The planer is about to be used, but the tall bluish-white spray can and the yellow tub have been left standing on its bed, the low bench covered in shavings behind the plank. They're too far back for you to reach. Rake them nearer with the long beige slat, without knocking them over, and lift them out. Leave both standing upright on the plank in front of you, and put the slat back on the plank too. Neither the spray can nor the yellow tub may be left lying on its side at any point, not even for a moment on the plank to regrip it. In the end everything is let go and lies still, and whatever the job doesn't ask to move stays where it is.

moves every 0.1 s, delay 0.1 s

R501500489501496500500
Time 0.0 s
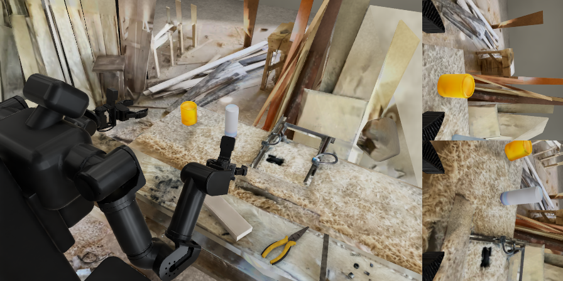C541 R519718461519560578596503474105e462704353 L415711560561524576578502437105e333710442

R502501478502491500500
R508504460501488500500
R508505452501486501500
R511506443501483501500
R511507438502481501500
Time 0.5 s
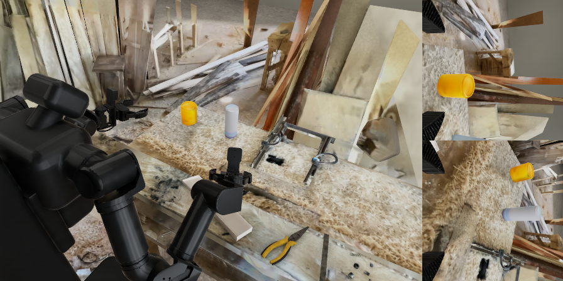C541 R519717447500556583600505497105e463698338 L415711560561524576578502437105e333710442

R513508434502481500500
R512508435502481501500
R512506437502481501500
R512505438502481501500
R511504444502483501500
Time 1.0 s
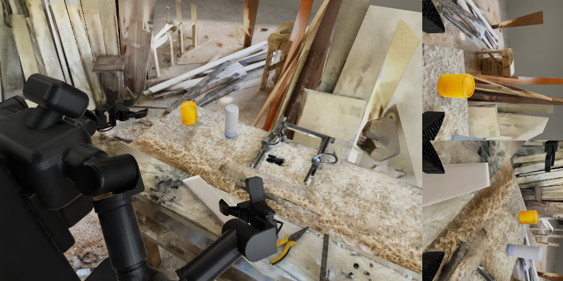C541 R522719417467551580593506535105e467687325 L415711560561524576578502437105e333710442

R511503450503484501500
R509501462503487500500e525479499
R508502470502491500500e523477498
R503505481499495501500
R500505493
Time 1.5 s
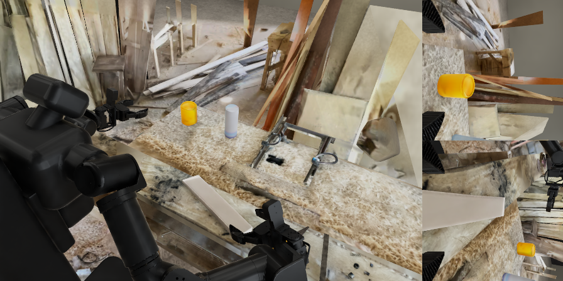C541 R525720396448547572582504557105e477679325 L415711560561524576578502437105e333710442

hold
hold
hold
R495504506500498499500
R490509512500497499500
R486514518500497500500e504494498
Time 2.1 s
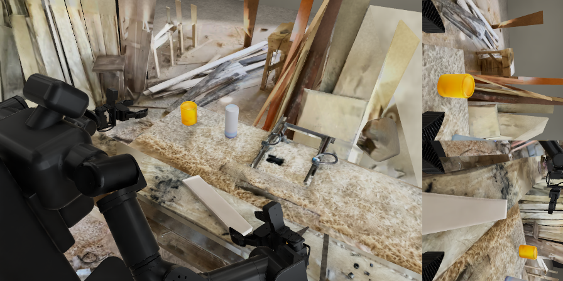C541 R524722396447547570581504558105e478679325 L415711560561524576578502437105e333710442

R484518520500497500500e505492498
R484521513498496500491
R487519510499498501491
R494514508500500500488
R496512506500500500491e505494499
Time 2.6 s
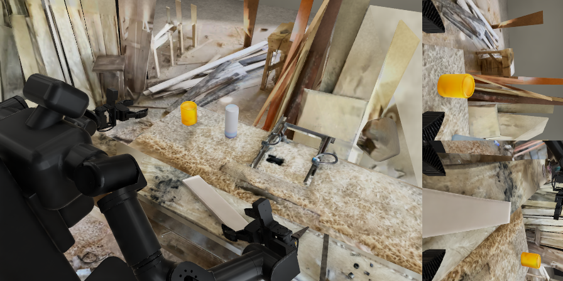C541 R518730404444547568579504561099e479678326 L415711560561524576578502437105e333710442

R498506503500500500460e506491498
R498504498498499500460
R499502498499500500460
R500501500500500500460
R500501500500500500460
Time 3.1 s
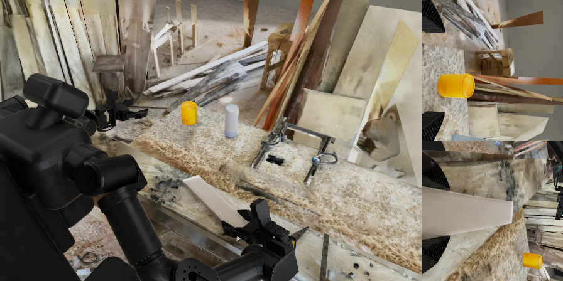C541 R517732405444548568579504561068e480677326 L415711560561524576578502437105e333710442

R500501500500500500460
R500500500500500500460
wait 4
R501493502
R502486504
R505479511500503499490
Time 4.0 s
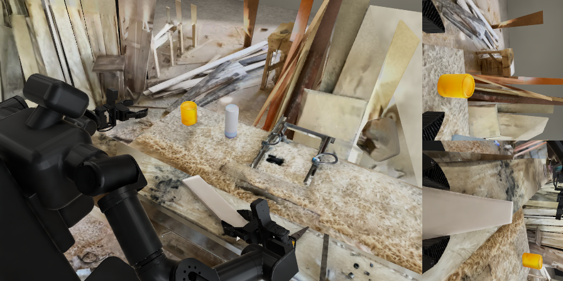C541 R517731405444548568579505561068e480676325 L415711560561524576578502437105e333710442

R508476517500506499490e503483489
R508478524500511499490e499485487
R508483529499514498490
R507488536500518498490
R507492540500521498490
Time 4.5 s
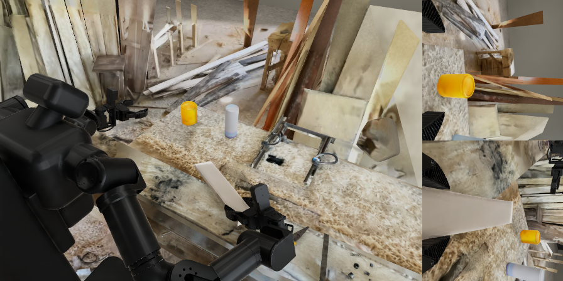C541 R522723417460550577590504544068e480671320 L415711560561524576578502437105e333710442

R506494541500522499490
R506493542500522499490
R507493544499521498490
R506493547499519498490
R505499550499515498490e508522525
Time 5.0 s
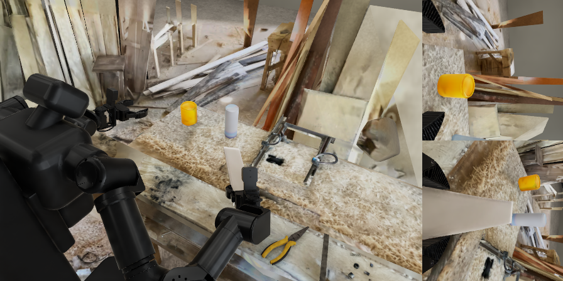C541 R528723437496554584600502503068e476675321 L415711560561524576578502437105e333710442

R506505552499511499490e513524534
R509512556499507499490
R511517559498503500490
R513523560496500500490
R514524561495499500490
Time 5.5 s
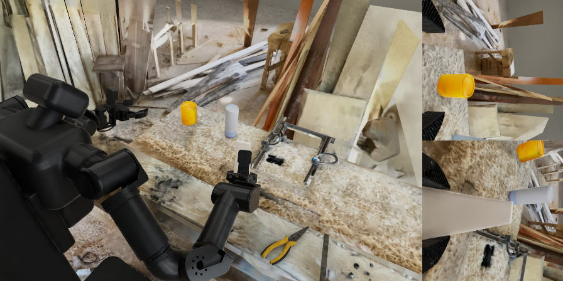C541 R533733462510559580599501487068e484684339 L415711560561524576578502437105e333710442

R514521558496500500490
R511519555497500501490
R509514546498499501490
R508510537499499500490
R505502522
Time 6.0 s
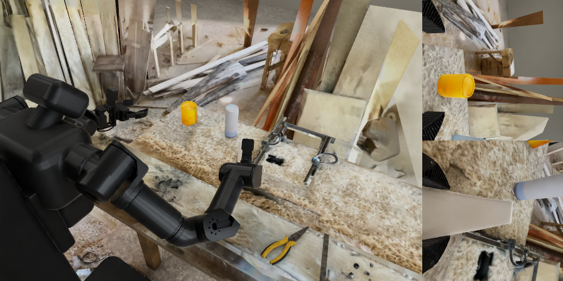C541 R539746485509566574599500487068e490688366 L415711560561524576578502437105e333710442

R501496510
R501494504
R501494504
R501494504
R500494503
R500496503
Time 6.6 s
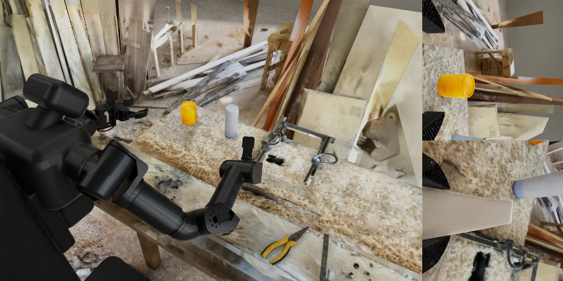C541 R540747489509566574599500488068e491687371 L415711560561524576578502437105e333710442

R500497502
hold
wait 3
R501501511
R502503521500501500490
R501505534
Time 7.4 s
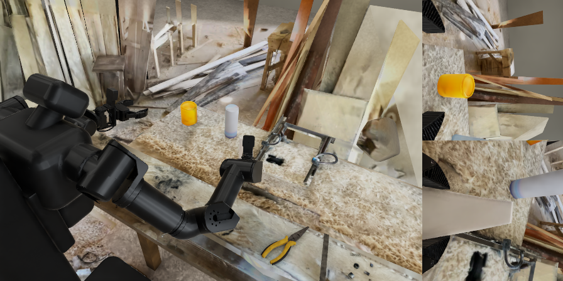C541 R541747492510566575599500487068e490687375 L415711560561524576578502437105e333710442

R502507542499501500490
R503506546
R503505546500501501490
R501504536
R498503528
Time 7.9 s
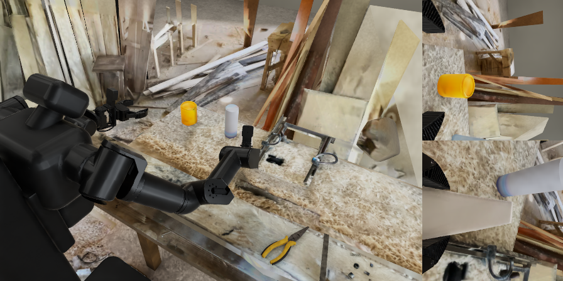C541 R542750512511566574599501485068e488684397 L415711560561524576578502437105e333710442

R493502519500499499490
R488501514500497499490
R484502510499494500490
R481502508499491500490
R477501509500489500490
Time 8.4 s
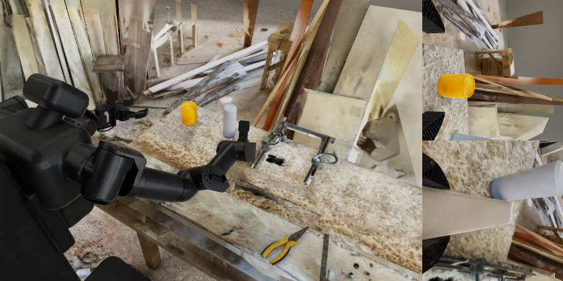C541 R537750520507566575600500491068e486680407 L415711560561524576578502437105e333710442

R477502508499489500490
R476503507499489500490
R474502507500489500490
R473502504500489500490
R474502503499489500490
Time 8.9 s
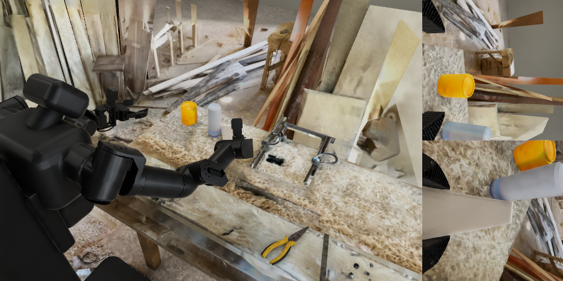C541 R525750524492565575600501510068e485678410 L415711560561524576578502437105e333710442

R474503502499489500490
R474503502499490499490
R473503501499489499490
R472503500500488500490
R473504498499489500490
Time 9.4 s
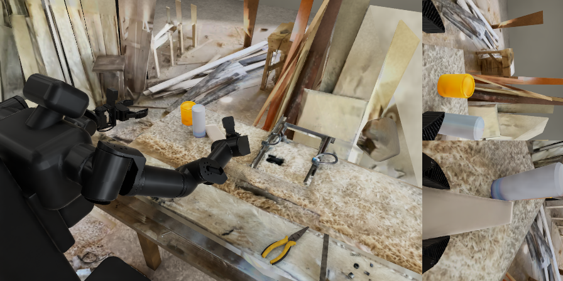C541 R513749526478565573596500529068e484678411 L415711560561524576578502437105e333710442

R475503498499489500490
R474502497499489500490
R474503496499489500490
R474503495500489500490
R474504493499489500490
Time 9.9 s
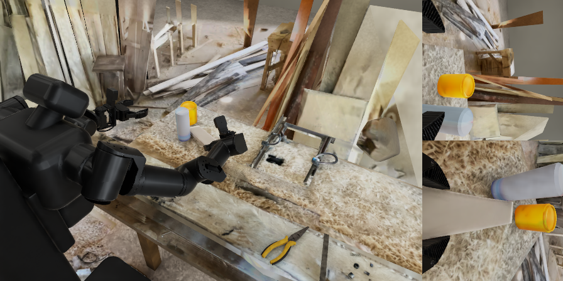C541 R501749525465565567589500546068e483679411 L415711560561524576578502437105e333710442

R475504492499489500490
R476504492499489500490
R482505492499492500490
R485505493499494500490
R491504496499496500490
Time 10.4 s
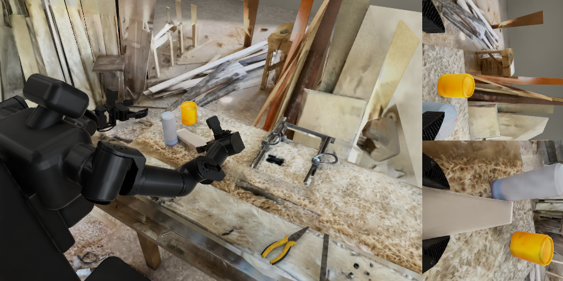C541 R490749523454565560580500560068e482679411 L415711560561524576578502437105e333710442

R497504496
R500504498
R499502499
R499502499
R499502499
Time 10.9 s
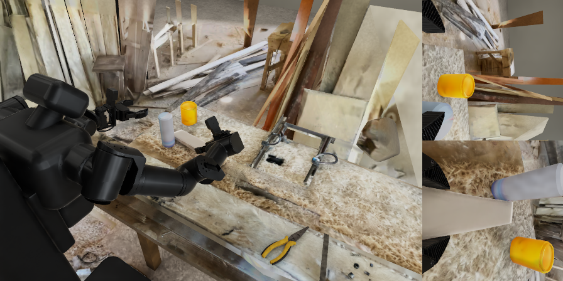C541 R489750522453566559578500562068e482679412 L415711560561524576578502437105e333710442

R500502498
R500502499
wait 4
R501499499500502500490
R502499498500504500490
R509495489501506500490 Le486497508
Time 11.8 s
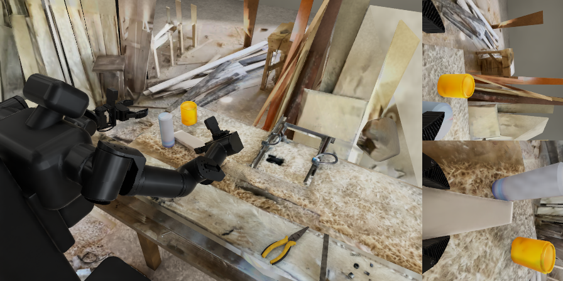C541 R488750522454566559579501561068e483680410 L415711560561524576578502437105e332710442

R515492482500506500490 Le482496511
R524485471500504500490
R529479465500503500490
R533475459501502500490
R530472457 Le482495511
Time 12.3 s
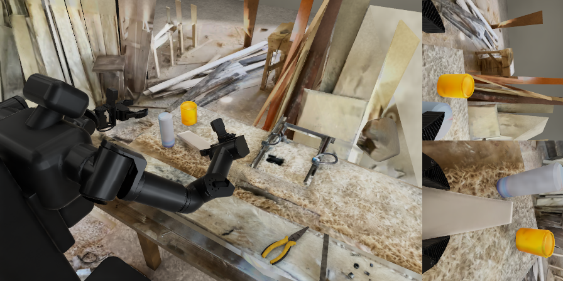C541 R498743510457566562583501556068e490683393 L415711560561524576578502437105e329709444

R512472458502498501490 Le480494513
R497472461504496502490
R473474465506493504490
R461475466507492505490
R452478466507492505490
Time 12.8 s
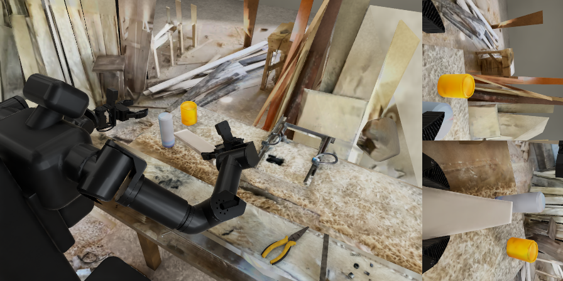C541 R495728491450559564579500562068e496680371 L415711560561524576578502437105e325708447

R453482465506493505490 Le488495509
R452489461504493504490 Le488495509
R453494459502494503490
R454501455500495503490
R454504453499496503490e491488458
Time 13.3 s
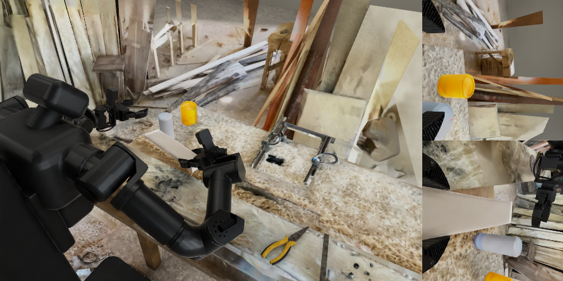C541 R471721473438549562571500571068e495678350 L415711560561524576578502437105e322707448

R455508454499497502490e490487461
R456508456499497502490
R464513463498497502490 Le493497505
R470517470499497502490 Le493497505
R481519482
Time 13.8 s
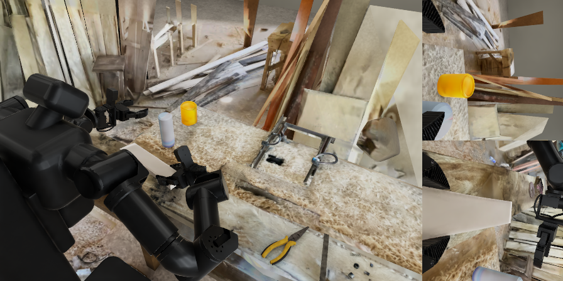C541 R450725454433547558567503575068e491672334 L415711560561524576578502437105e321707449

R488519489
R494514495
R497511497
R500506499499501500529 L498500492500505501500
R500503500499501500529 L496500485500509502500
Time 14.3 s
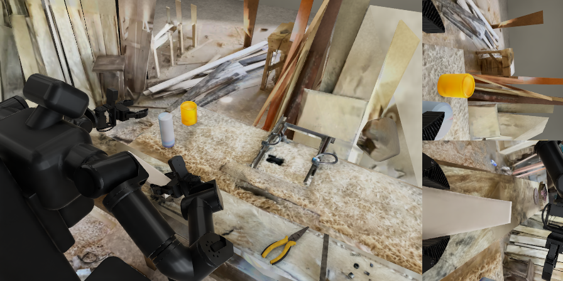C541 R446731450432547557566504575068e488673332 L415711560561524576578502437105e320706450

R501501500500500500526 L491500476499514503500
R501502499500500500514 L490501469499517503500
R502503499 L486501466499519504500
R502503499 L487502462498522504500
R503494498 L486501462499522504500
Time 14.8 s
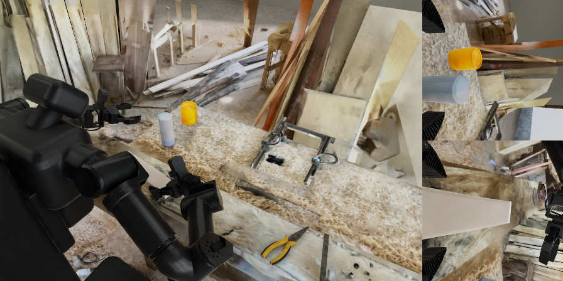C541 R446731450432546557566504575097e488673331 L412711544580529553554503416105e304699450

R504484496 L486502462499522505500
R506473499500501499505 L487502461499522505500
R506469501499501499505 L487500462499522504500
R504471514499503498507 L488502461499522504500
R503475527499506497505e504507511 L488504463499522504500
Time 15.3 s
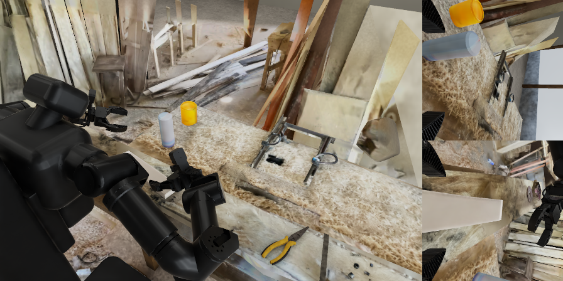C541 R448721450434547558568505573100e492668332 L407711524592535515515504401105e289688453

R499479545500508497500e501527527 L493507462498522505500
R495484557501510497500 L497508462498522505500
R492487565501511497500 L503509461499522504500
R491487567501511497500 L506512463499522504500
R491489568500510497500 L509513462499523504500
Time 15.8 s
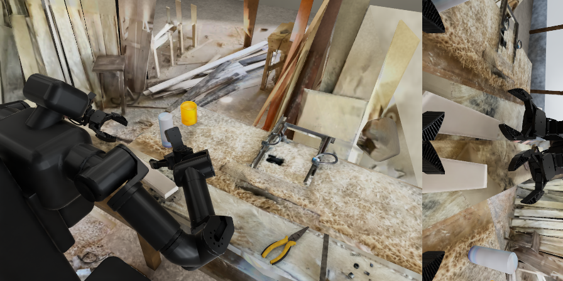C541 R449716471447552567580503561104e492679345 L405714505589542481478502402105e285681459

R494492569500509497500 L510512462499523504500
R495496569500508498500 L510511465499521503500
R496500568499507498500 L511510468499519502500
R497504567498507499500 L509508474499515502500
R498505567499506499500e476500562 L507506479499512502500
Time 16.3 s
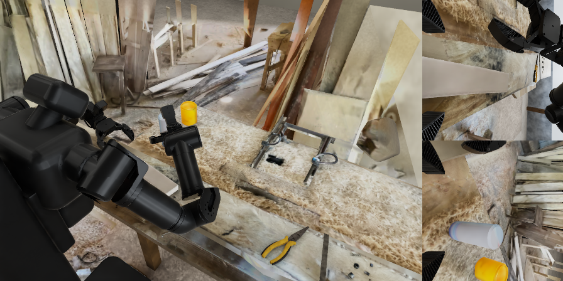C541 R447715505462556574589500546104e485692380 L409721486572546448443497418105e294683468

R499507562499506499500 L504503489499507501500
R497506557498505500500 L503500497
R499504546498504500500
R500503537499503500500
R501502520
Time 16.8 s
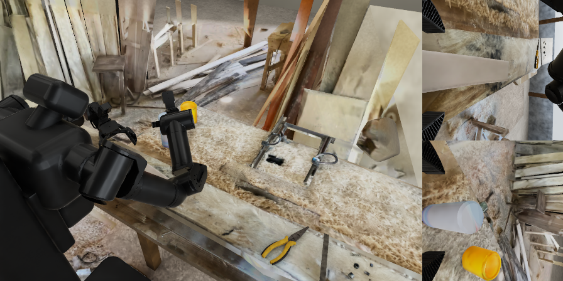C541 R446718536471559576593500536104e474690407 L410722481565547440434495425105e298685470

R500500507
hold
hold
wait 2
R498507505 L504503496
R497514509 L509505492501499500500
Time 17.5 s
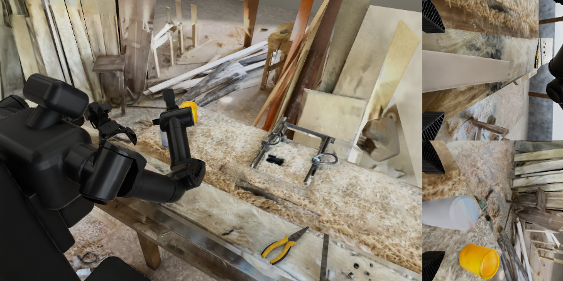C541 R446719540472559576594500535104e472688412 L411722481565547440434495425105e299685470

R494523515 L515509487
R493526520 L518511483
R490527522e491490519 L517513483499499500500
R490525524e490486521 L515512486
R494520522499500498494 L510513490500500500490
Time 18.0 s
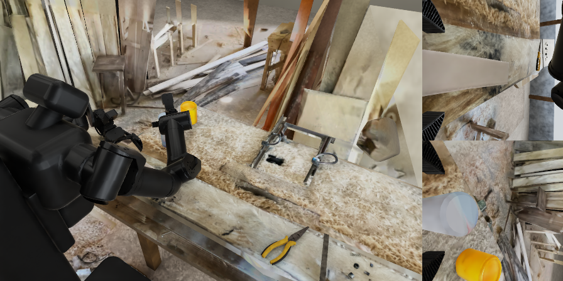C541 R443730549471558576594500535104e467686417 L418727475566547441436496424105e302689469

R493516519499500499494 L507513492500500500490
R495511514500500500491 L505511496500499500489
R497509510500500500493 L503509496500500500493
R500505504500500500460e502492506 L501506498500500500460
R500502501500500500460e505494502 L500502499500500500460
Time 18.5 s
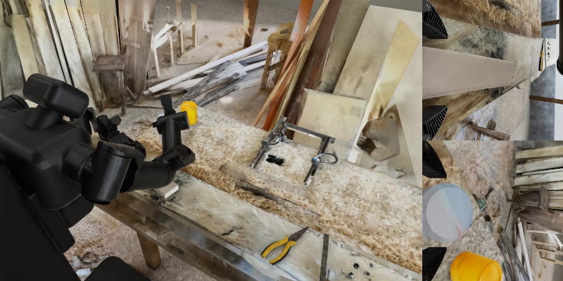C541 R440736556471558576593500536093e462682425 L421732472566547441436496424091e304692467

R505501500500500498460 L500501500500500500460
R503501499500501499460 L500501500500500500460
R502501499499501500460 L500501500500500500460
R502501499499500500460 L500501500500499500460
R501501499500500500460
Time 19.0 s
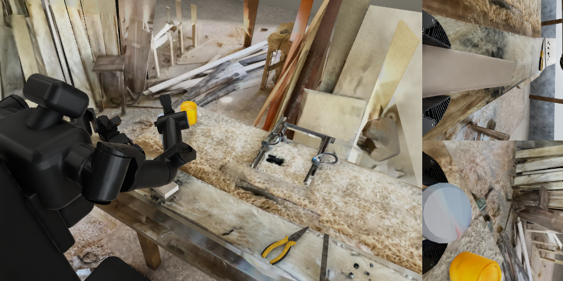C541 R440736557472559576594499535070e463680426 L421732472566547441435496424069e305692467

hold
hold
hold
hold
R500492499 L500493502
R500482498 L501486504
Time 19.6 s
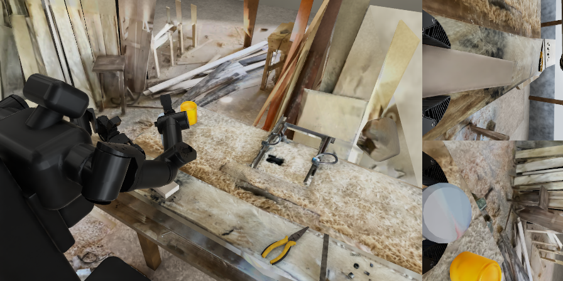C541 R440736556472559576594499535070e464680425 L421732472567547442436495423069e304692467

R502469494 L500478508
R505459490 L499473512501500499490
R513455480502501500490e532497482 L492476516502498499490
R518456472502502501490e535498476 L487480519502497499490
R525458464502502499490 L480488521501496499490
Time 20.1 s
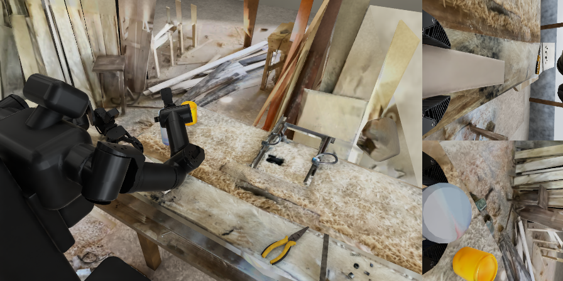C541 R444723548473560575594500534070e473680419 L419724477567548444438495422069e302688469

R528458459502503500490 L476492521501495499490
R530460455502503500490 L474495522501494499490
R531460455502503500490 L474495523502494499490
R531461455502503500490 L473495522502495499490
R531461456502504500490 L473495523501495499490
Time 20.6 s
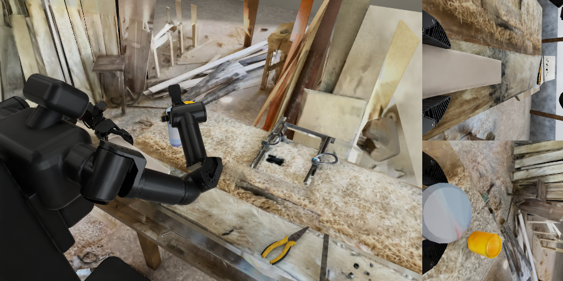C541 R458705525477560576596500529070e487681402 L406722487572549451445497416069e292681467

R533464455502504500490 L475495523501494500490
R533466455502504500490 L477495523501493500490
R537474453502504499490 L482495523501489499490
R536479451502504499490 L486496522501486500490
R539488449501505499490e520481439 L492497520501482500490
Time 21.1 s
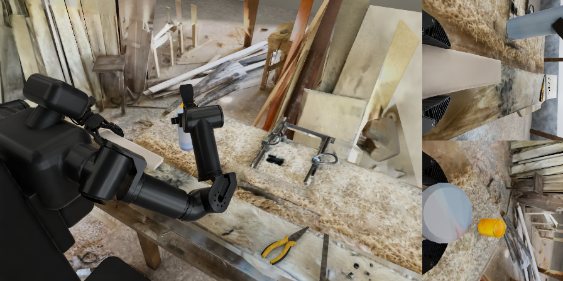C541 R474692501481559578597500523070e496679382 L395721499579550464459498409069e284675463

R539493449501505500490e517475431 L498497520501479500490e489501478
R542497447500505499490 L500497518500478500490e493507476
R539498446500504499490 L502496519500477500490
R539498447500504499490 L502496519500477500490
R539500446500505499490 L503495518501478500490
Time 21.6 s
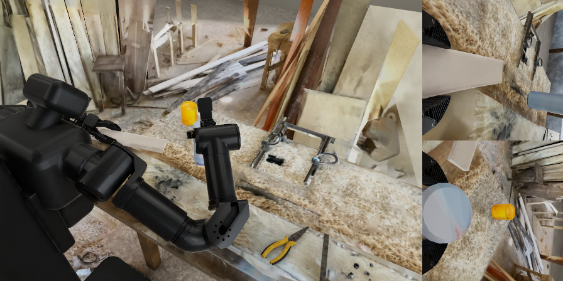C541 R492689475486559580599500517070e499669350 L394722511585552498498498400069e279676453

R539500446500505500490 L504494519501478500490
R539499446500505500490 L505493519501478499490
R540499446500505500490 L505493519501478499490
R539499446501505500490 L505492520501478499490
R539498446501505500490 L506494522501479499490
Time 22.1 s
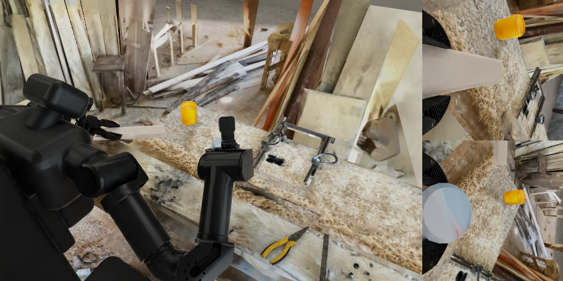C541 R511689448492560580599500510070e487669327 L393723521577555533540499408069e284685445

R540499445500506500490 L508496525501481499490
R537500447500505500490 L508502533500485500490
R532501448501505500490 L509506540499489500490
R523504454501504500490 L507514550499494501490
R515505460500503500490 L508519556498498502490
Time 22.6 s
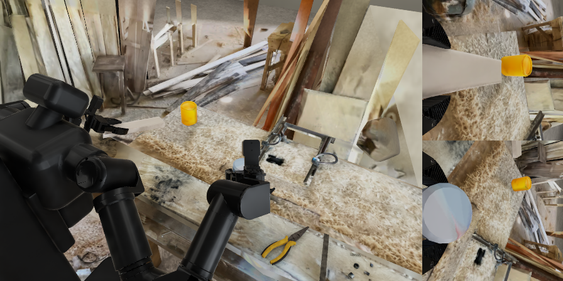C541 R528690422497559580600500503070e473669315 L394728537563558552564500423069e297696448

R504506471 L506523561498499503490
R498506478 L506522563498500503490e530495544
R497503489e487506497 L506521559498500503490
R499500496e495505500 L507518555498499502490
R500497502 L508513544
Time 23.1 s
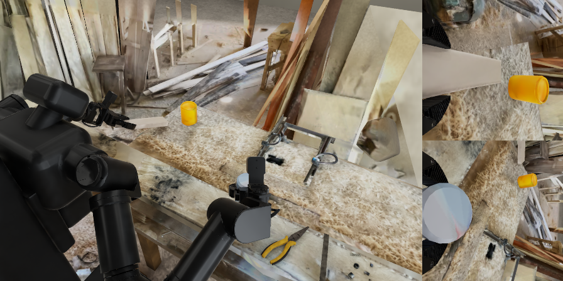C541 R530694410499560580600501501070e465670310 L395744565557565549565500424069e310694467

R499498501 L507508537500500501490
R500497501 L506501521
R500497501 L505495509
R500498501 L504494502
L504494502
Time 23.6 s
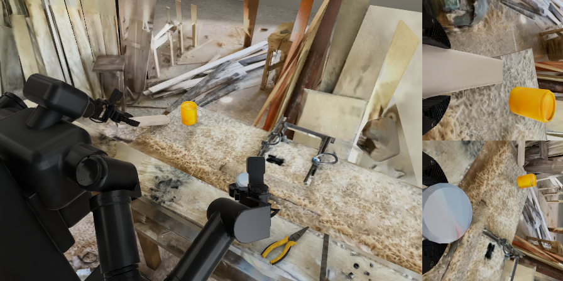C541 R529693411499560580600500501070e465671311 L396748576555567549566501425069e317692476

L504494502
L504494502
L504494502
L503496502
L502497501
hold
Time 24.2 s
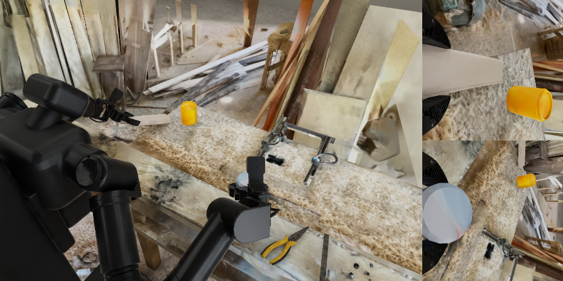C541 R529693411499560580600500501070e465671311 L397747576556567549565500424069e318691476

hold
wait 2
R500503500 L508501507500500499490
R500507500 L516502514501500498490
R500513499 L526503523502500497490
R500516499500501500490 L531505528502500497490
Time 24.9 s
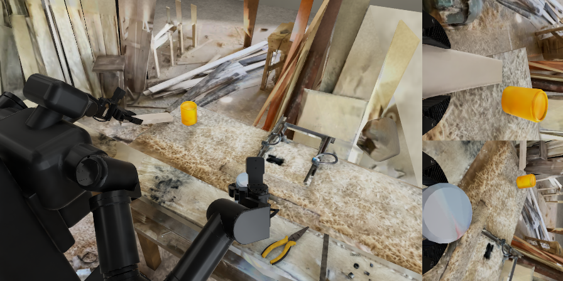C541 R529694411499559581600500502070e465671311 L402747580558565550565500424069e323691479

R500515499 L534505530
R499513498 L535504530501500498490
R500509498500500501535 L530502523
R500506499500500501535 L525502516
R500504499499501501532 L520502506501501500490
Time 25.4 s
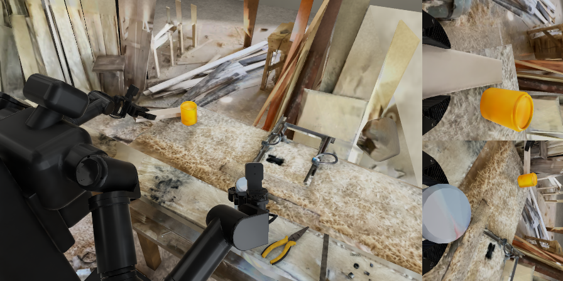C541 R529698411499558581600499501079e462673311 L418750593560561551565499424069e343685487

R499504499499501501518 L518500498501503500490
R499503499500500501505 L517502491500505500490
R500503499 L517501488500507500490
R500493497 L521501484500510500490
R500482495 L521501483500511500490
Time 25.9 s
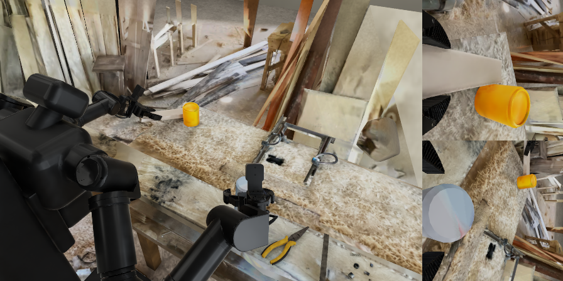C541 R529699411499558581600500501105e463672311 L426749591564561547559499420069e350682489

R501468492 L520501482499510500490
R501462491 L519502481499510501490
R498459495 L520502480500510501490
R495460499 L520501479500510500490
R488470512499500498500 L518501478500510500490
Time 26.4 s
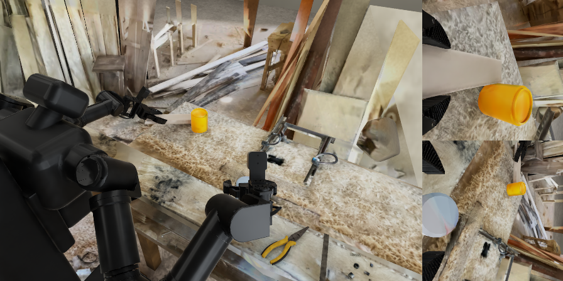C541 R528683408499558581600501501104e466669310 L436750582571561535545499411069e352681489

R483480523 L518501478500511500490
R473493537 L517502477500511500490
R469501545499499499500 L516502477500510500490
R463507551 L514501478500510500490
R463507553e531518538 L514502476500511500490
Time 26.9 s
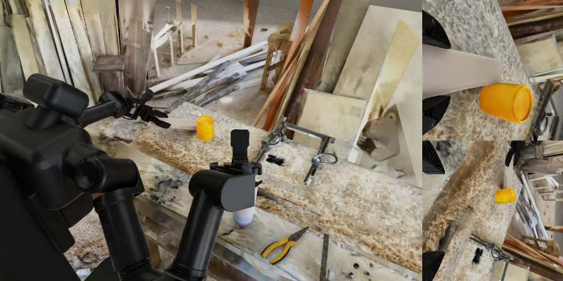C541 R517678423500560580600500499104e474671317 L443749572576560523529500404069e354681489

R462508554499498500500 L514503475500511501490
R462506554 L513503475499511501490
R467508554 L512501475500511500490
R471511555e522505541 L511501476500511500490
R478522553500499500500e518495524 L509502477500510500490
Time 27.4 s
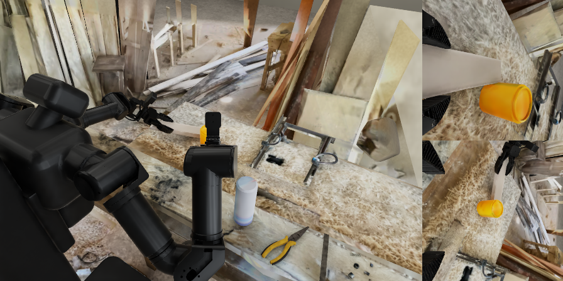C541 R500684449501561579600499500104e487681340 L450749561579560508510500401069e355681488

R484530550 L508503477499509501490
R487538548498498501500 L506503480500508501490
R492540549e511496522 L505503483500507500490
R493542548e509499525 L503503490500504500490
R496545547 L500504494
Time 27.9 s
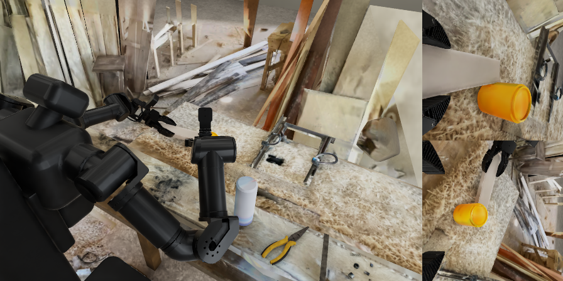C541 R496699475501560580600499500104e493681352 L453749553580560498497500400069e355681488

R493543548 L500503497e498497503
R493542549 L499503497e498496503
R494541550 L498503499
R494541550 L499502499
R495538546
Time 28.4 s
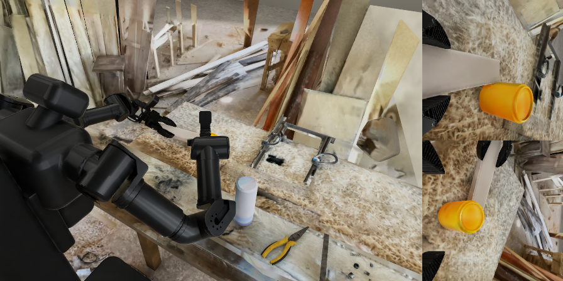C541 R495720500500561579600499500104e491686369 L453749552579561497496500400069e355681489

R496536541
R497529533
R497523527
R499512515
R499504505
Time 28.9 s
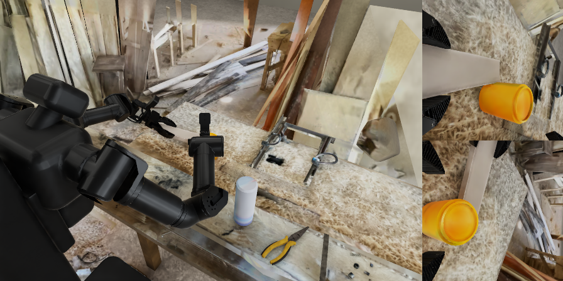C541 R494734517500561579600500501104e487689384 L453750552579561497496500400069e354681489

hold
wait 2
R506505500 L498497501500498500490
R512509500 L496494501500496500490
R514518503 L488488500500495498490
R514523507499500500500 L480484499500495496490
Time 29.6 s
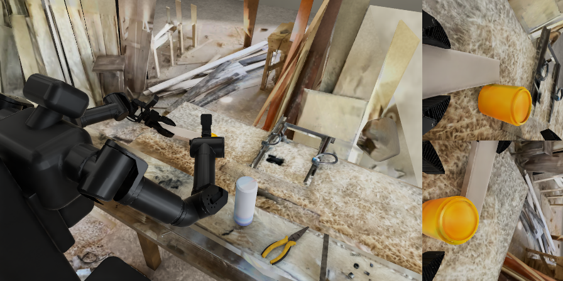C541 R496737518499561579600500501104e486689386 L452747552580561499500500400069e349682488

R506526515 L466477500500496494490
R501526521 L458473498500497493490
R498524524 L450470496501499492490
R499523524 L448469492501500491490
R500518522 L447472485500502491490
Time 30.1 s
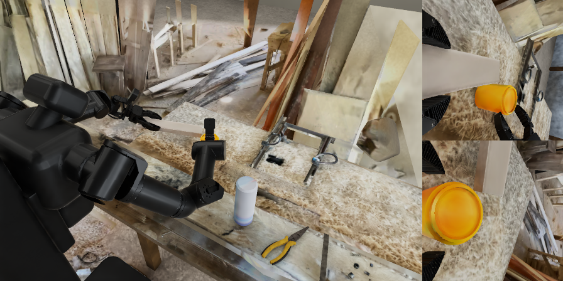C541 R499749527499561579600500501104e483689396 L433734550586550503504499400069e324685484

R499515518 L447474479500503491490
R500510513 L448477472500504491490
R500508509 L448479469500505492490
R501504505500500500460 L450483464500506494490
R500502501499500500460 L452486462500505495490
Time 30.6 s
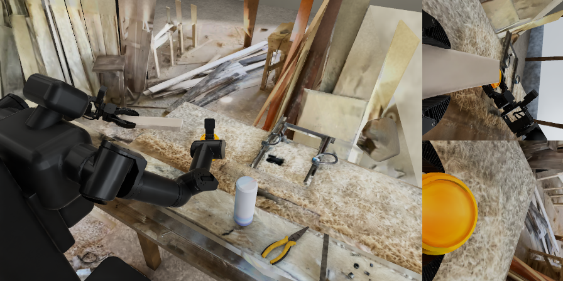C541 R498754534499562579600500501103e478688406 L408720537593536496496499400069e296679474

R500500500499500500460 L457494455500504497490e458474472
R500500500500500500460 L459500451500504499490e462470472
R500500500500500500460 L462504446499504500490
R500500500500500500460 L464506445500503501490
R499491499 L466509445499503502490
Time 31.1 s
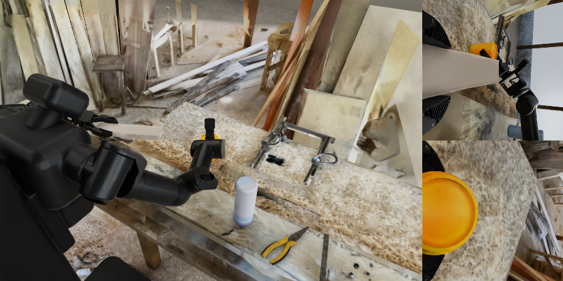C541 R499755534499562578600500501094e478687406 L388716514595531489488500401069e277665462

R499482498 L467510448499503503490
R497468494 L474513460498502503490
R496459490502499500490 L480516470498501503490e492502472
R491453482502497500490 L488519483498501504490e497504486
R488452475502496500490 L494521492498500504490
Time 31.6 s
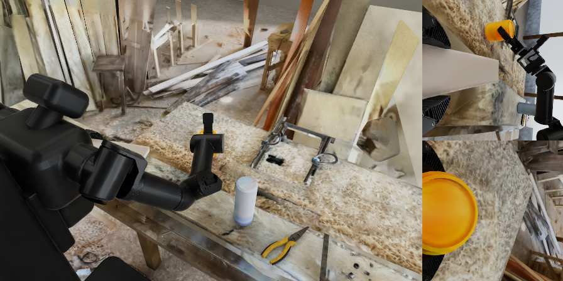C541 R496744530498563578600501503094e483687399 L375723493592535484484497401069e269659448

R485450468502495499490 L497518498499500504490
R482451462501495499490 L498516500500500504490
R481451460501494499490 L498514501500500503490
R481451460502494499490 L498512501
R482457458502494499490 L498508501500499502529
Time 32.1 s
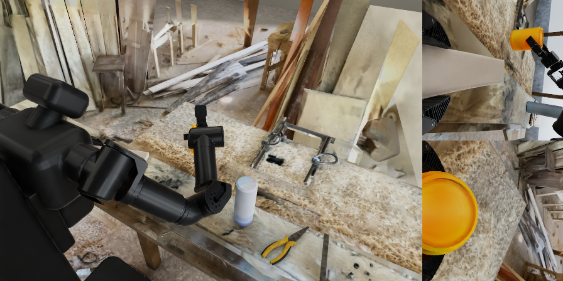C541 R486722512490563577599501512094e491686383 L375730492590539483483495402069e270660449

R480463455502494499490 L498504501501499501529
R479474451501493499490 L498502500500500501526
R477481449501492499490 L498503500500500501512
R476491445501492499490 L498503500
R474496444501492500490 L498503500
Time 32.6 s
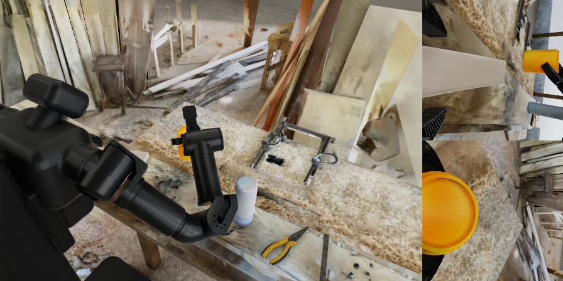C541 R474708488480562576597500525094e495682363 L375731492590540483484495401097e270660449

R473501443500492500490e494485443 L496496501
R474502445500492499490e490482443 L494489501
R477504452500494499490 L492479502500500500504
R480507458499496500490 L490474502
R484509469 L489471503500500500506
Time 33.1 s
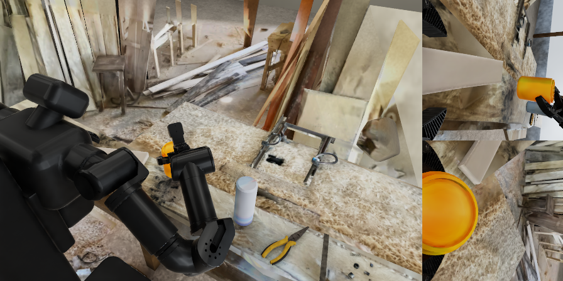C541 R461709462471562573593500537094e491674337 L372725493590541483484495402098e268657446

R488508477 L488471502500500500505
R493504489 L491476502
R496500496 L493481502
R500497501 L496490501e499501490
R500497502 L498497500e500503494
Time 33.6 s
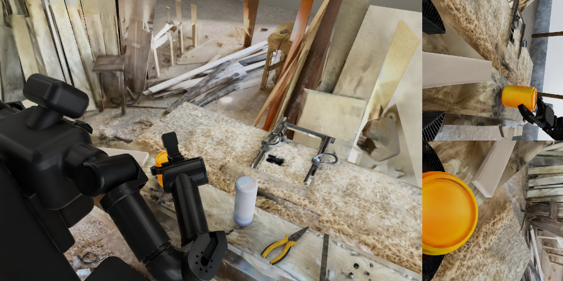C541 R457712454470563572592501538094e487672328 L368714493590541483483494402104e266654440

R500497501
R500497501e502496499
R500498501
hold
hold
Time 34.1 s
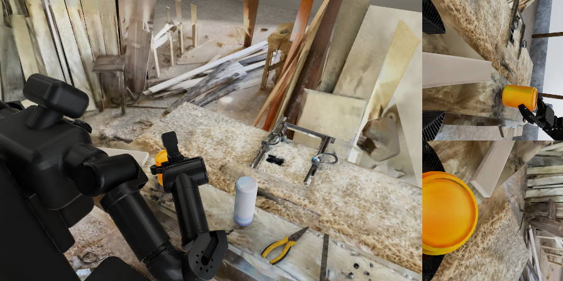C541 R457711455470562572592501538094e487671328 L367713494590541483484495401104e266655438

hold
R501504500
R501508500500499499490
R499512499
R498514498
R498513498
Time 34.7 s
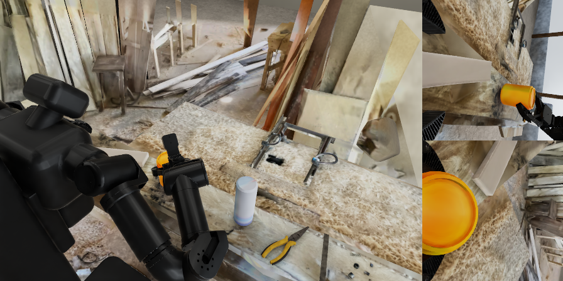C541 R457714455470562573592499539094e487670327 L367713493590541483484494402104e266655438

R498512498
R498507499500500500514
R498503499500500500511
R498501500500500500510
R499502499500500501506
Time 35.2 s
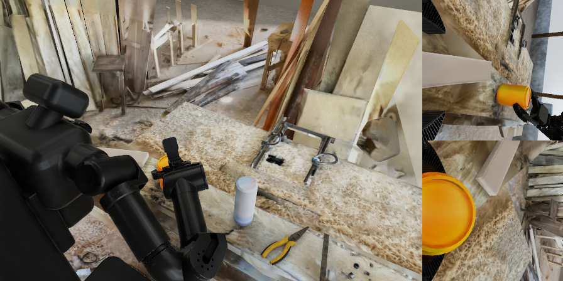C541 R457717455470562573592499539101e486670327 L367713493590541483484494402104e266655438

R499502499
R500502498e502496500
Re503496500
hold
hold
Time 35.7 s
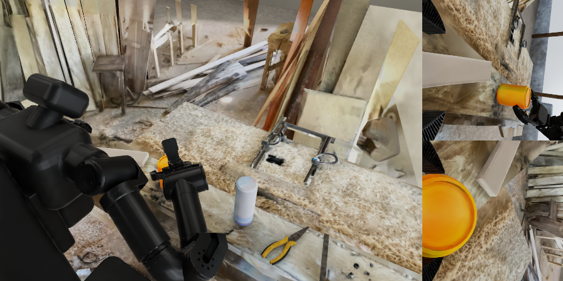C541 R457718454470562573592500539105e486669326 L367713493590541483484494402104e266655438

hold
hold
hold
R502493496
R504485491
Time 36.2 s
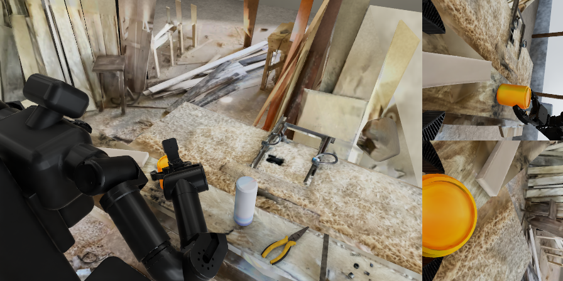C541 R457717454470561573592500539105e486669325 L367713493590541483484494402104e266655438

R506475485
R508469482
R510467481
R511466481
R509472484
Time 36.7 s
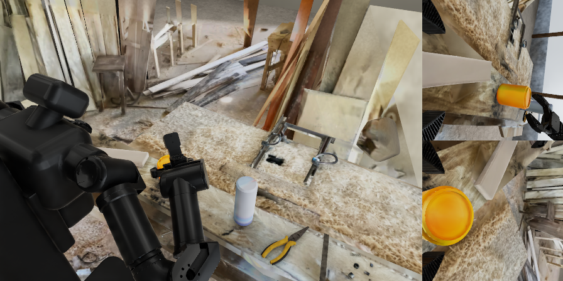C541 R460704446469562572592501539105e481667319 L367713493590541483484494402104e266655438

R509478488
R505488493
R502496498
Re502496499
Re502496499
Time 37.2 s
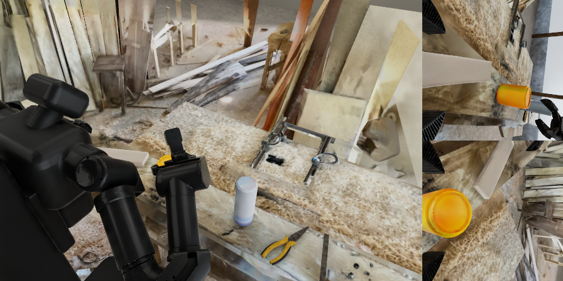C541 R462697442470561573592500539105e477667316 L367713493590541483484494402104e266655438

hold
hold
hold
hold
hold
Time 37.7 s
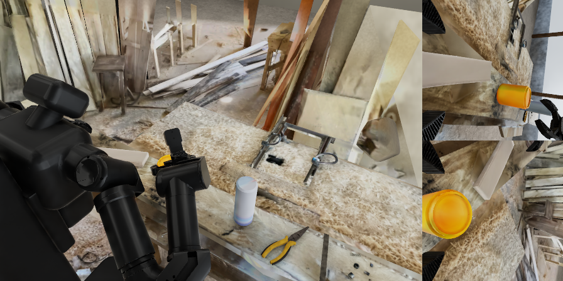C541 R462697442470561573592500539105e477666315 L367713493590541483484494402104e266655438

hold
hold
hold
hold
hold
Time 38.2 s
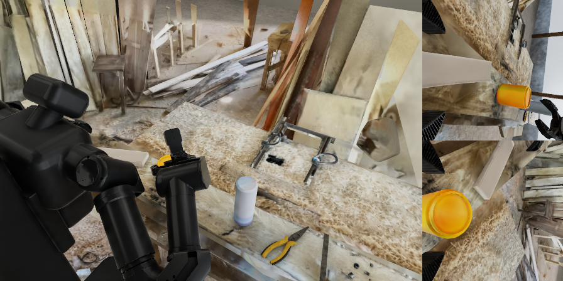C541 R462697442470561573592500539105e477666315 L367713493590541483484494402104e266655438

hold
hold
hold
hold
hold
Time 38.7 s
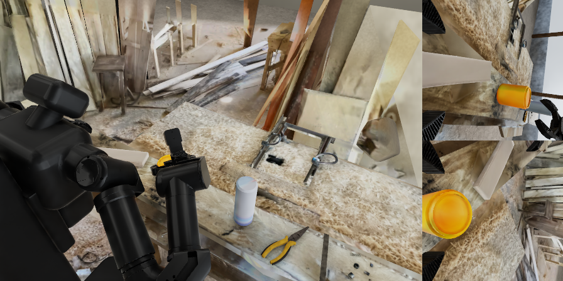C541 R462697442470561573592500539105e477666315 L367713493590541483484494402104e266655438

done
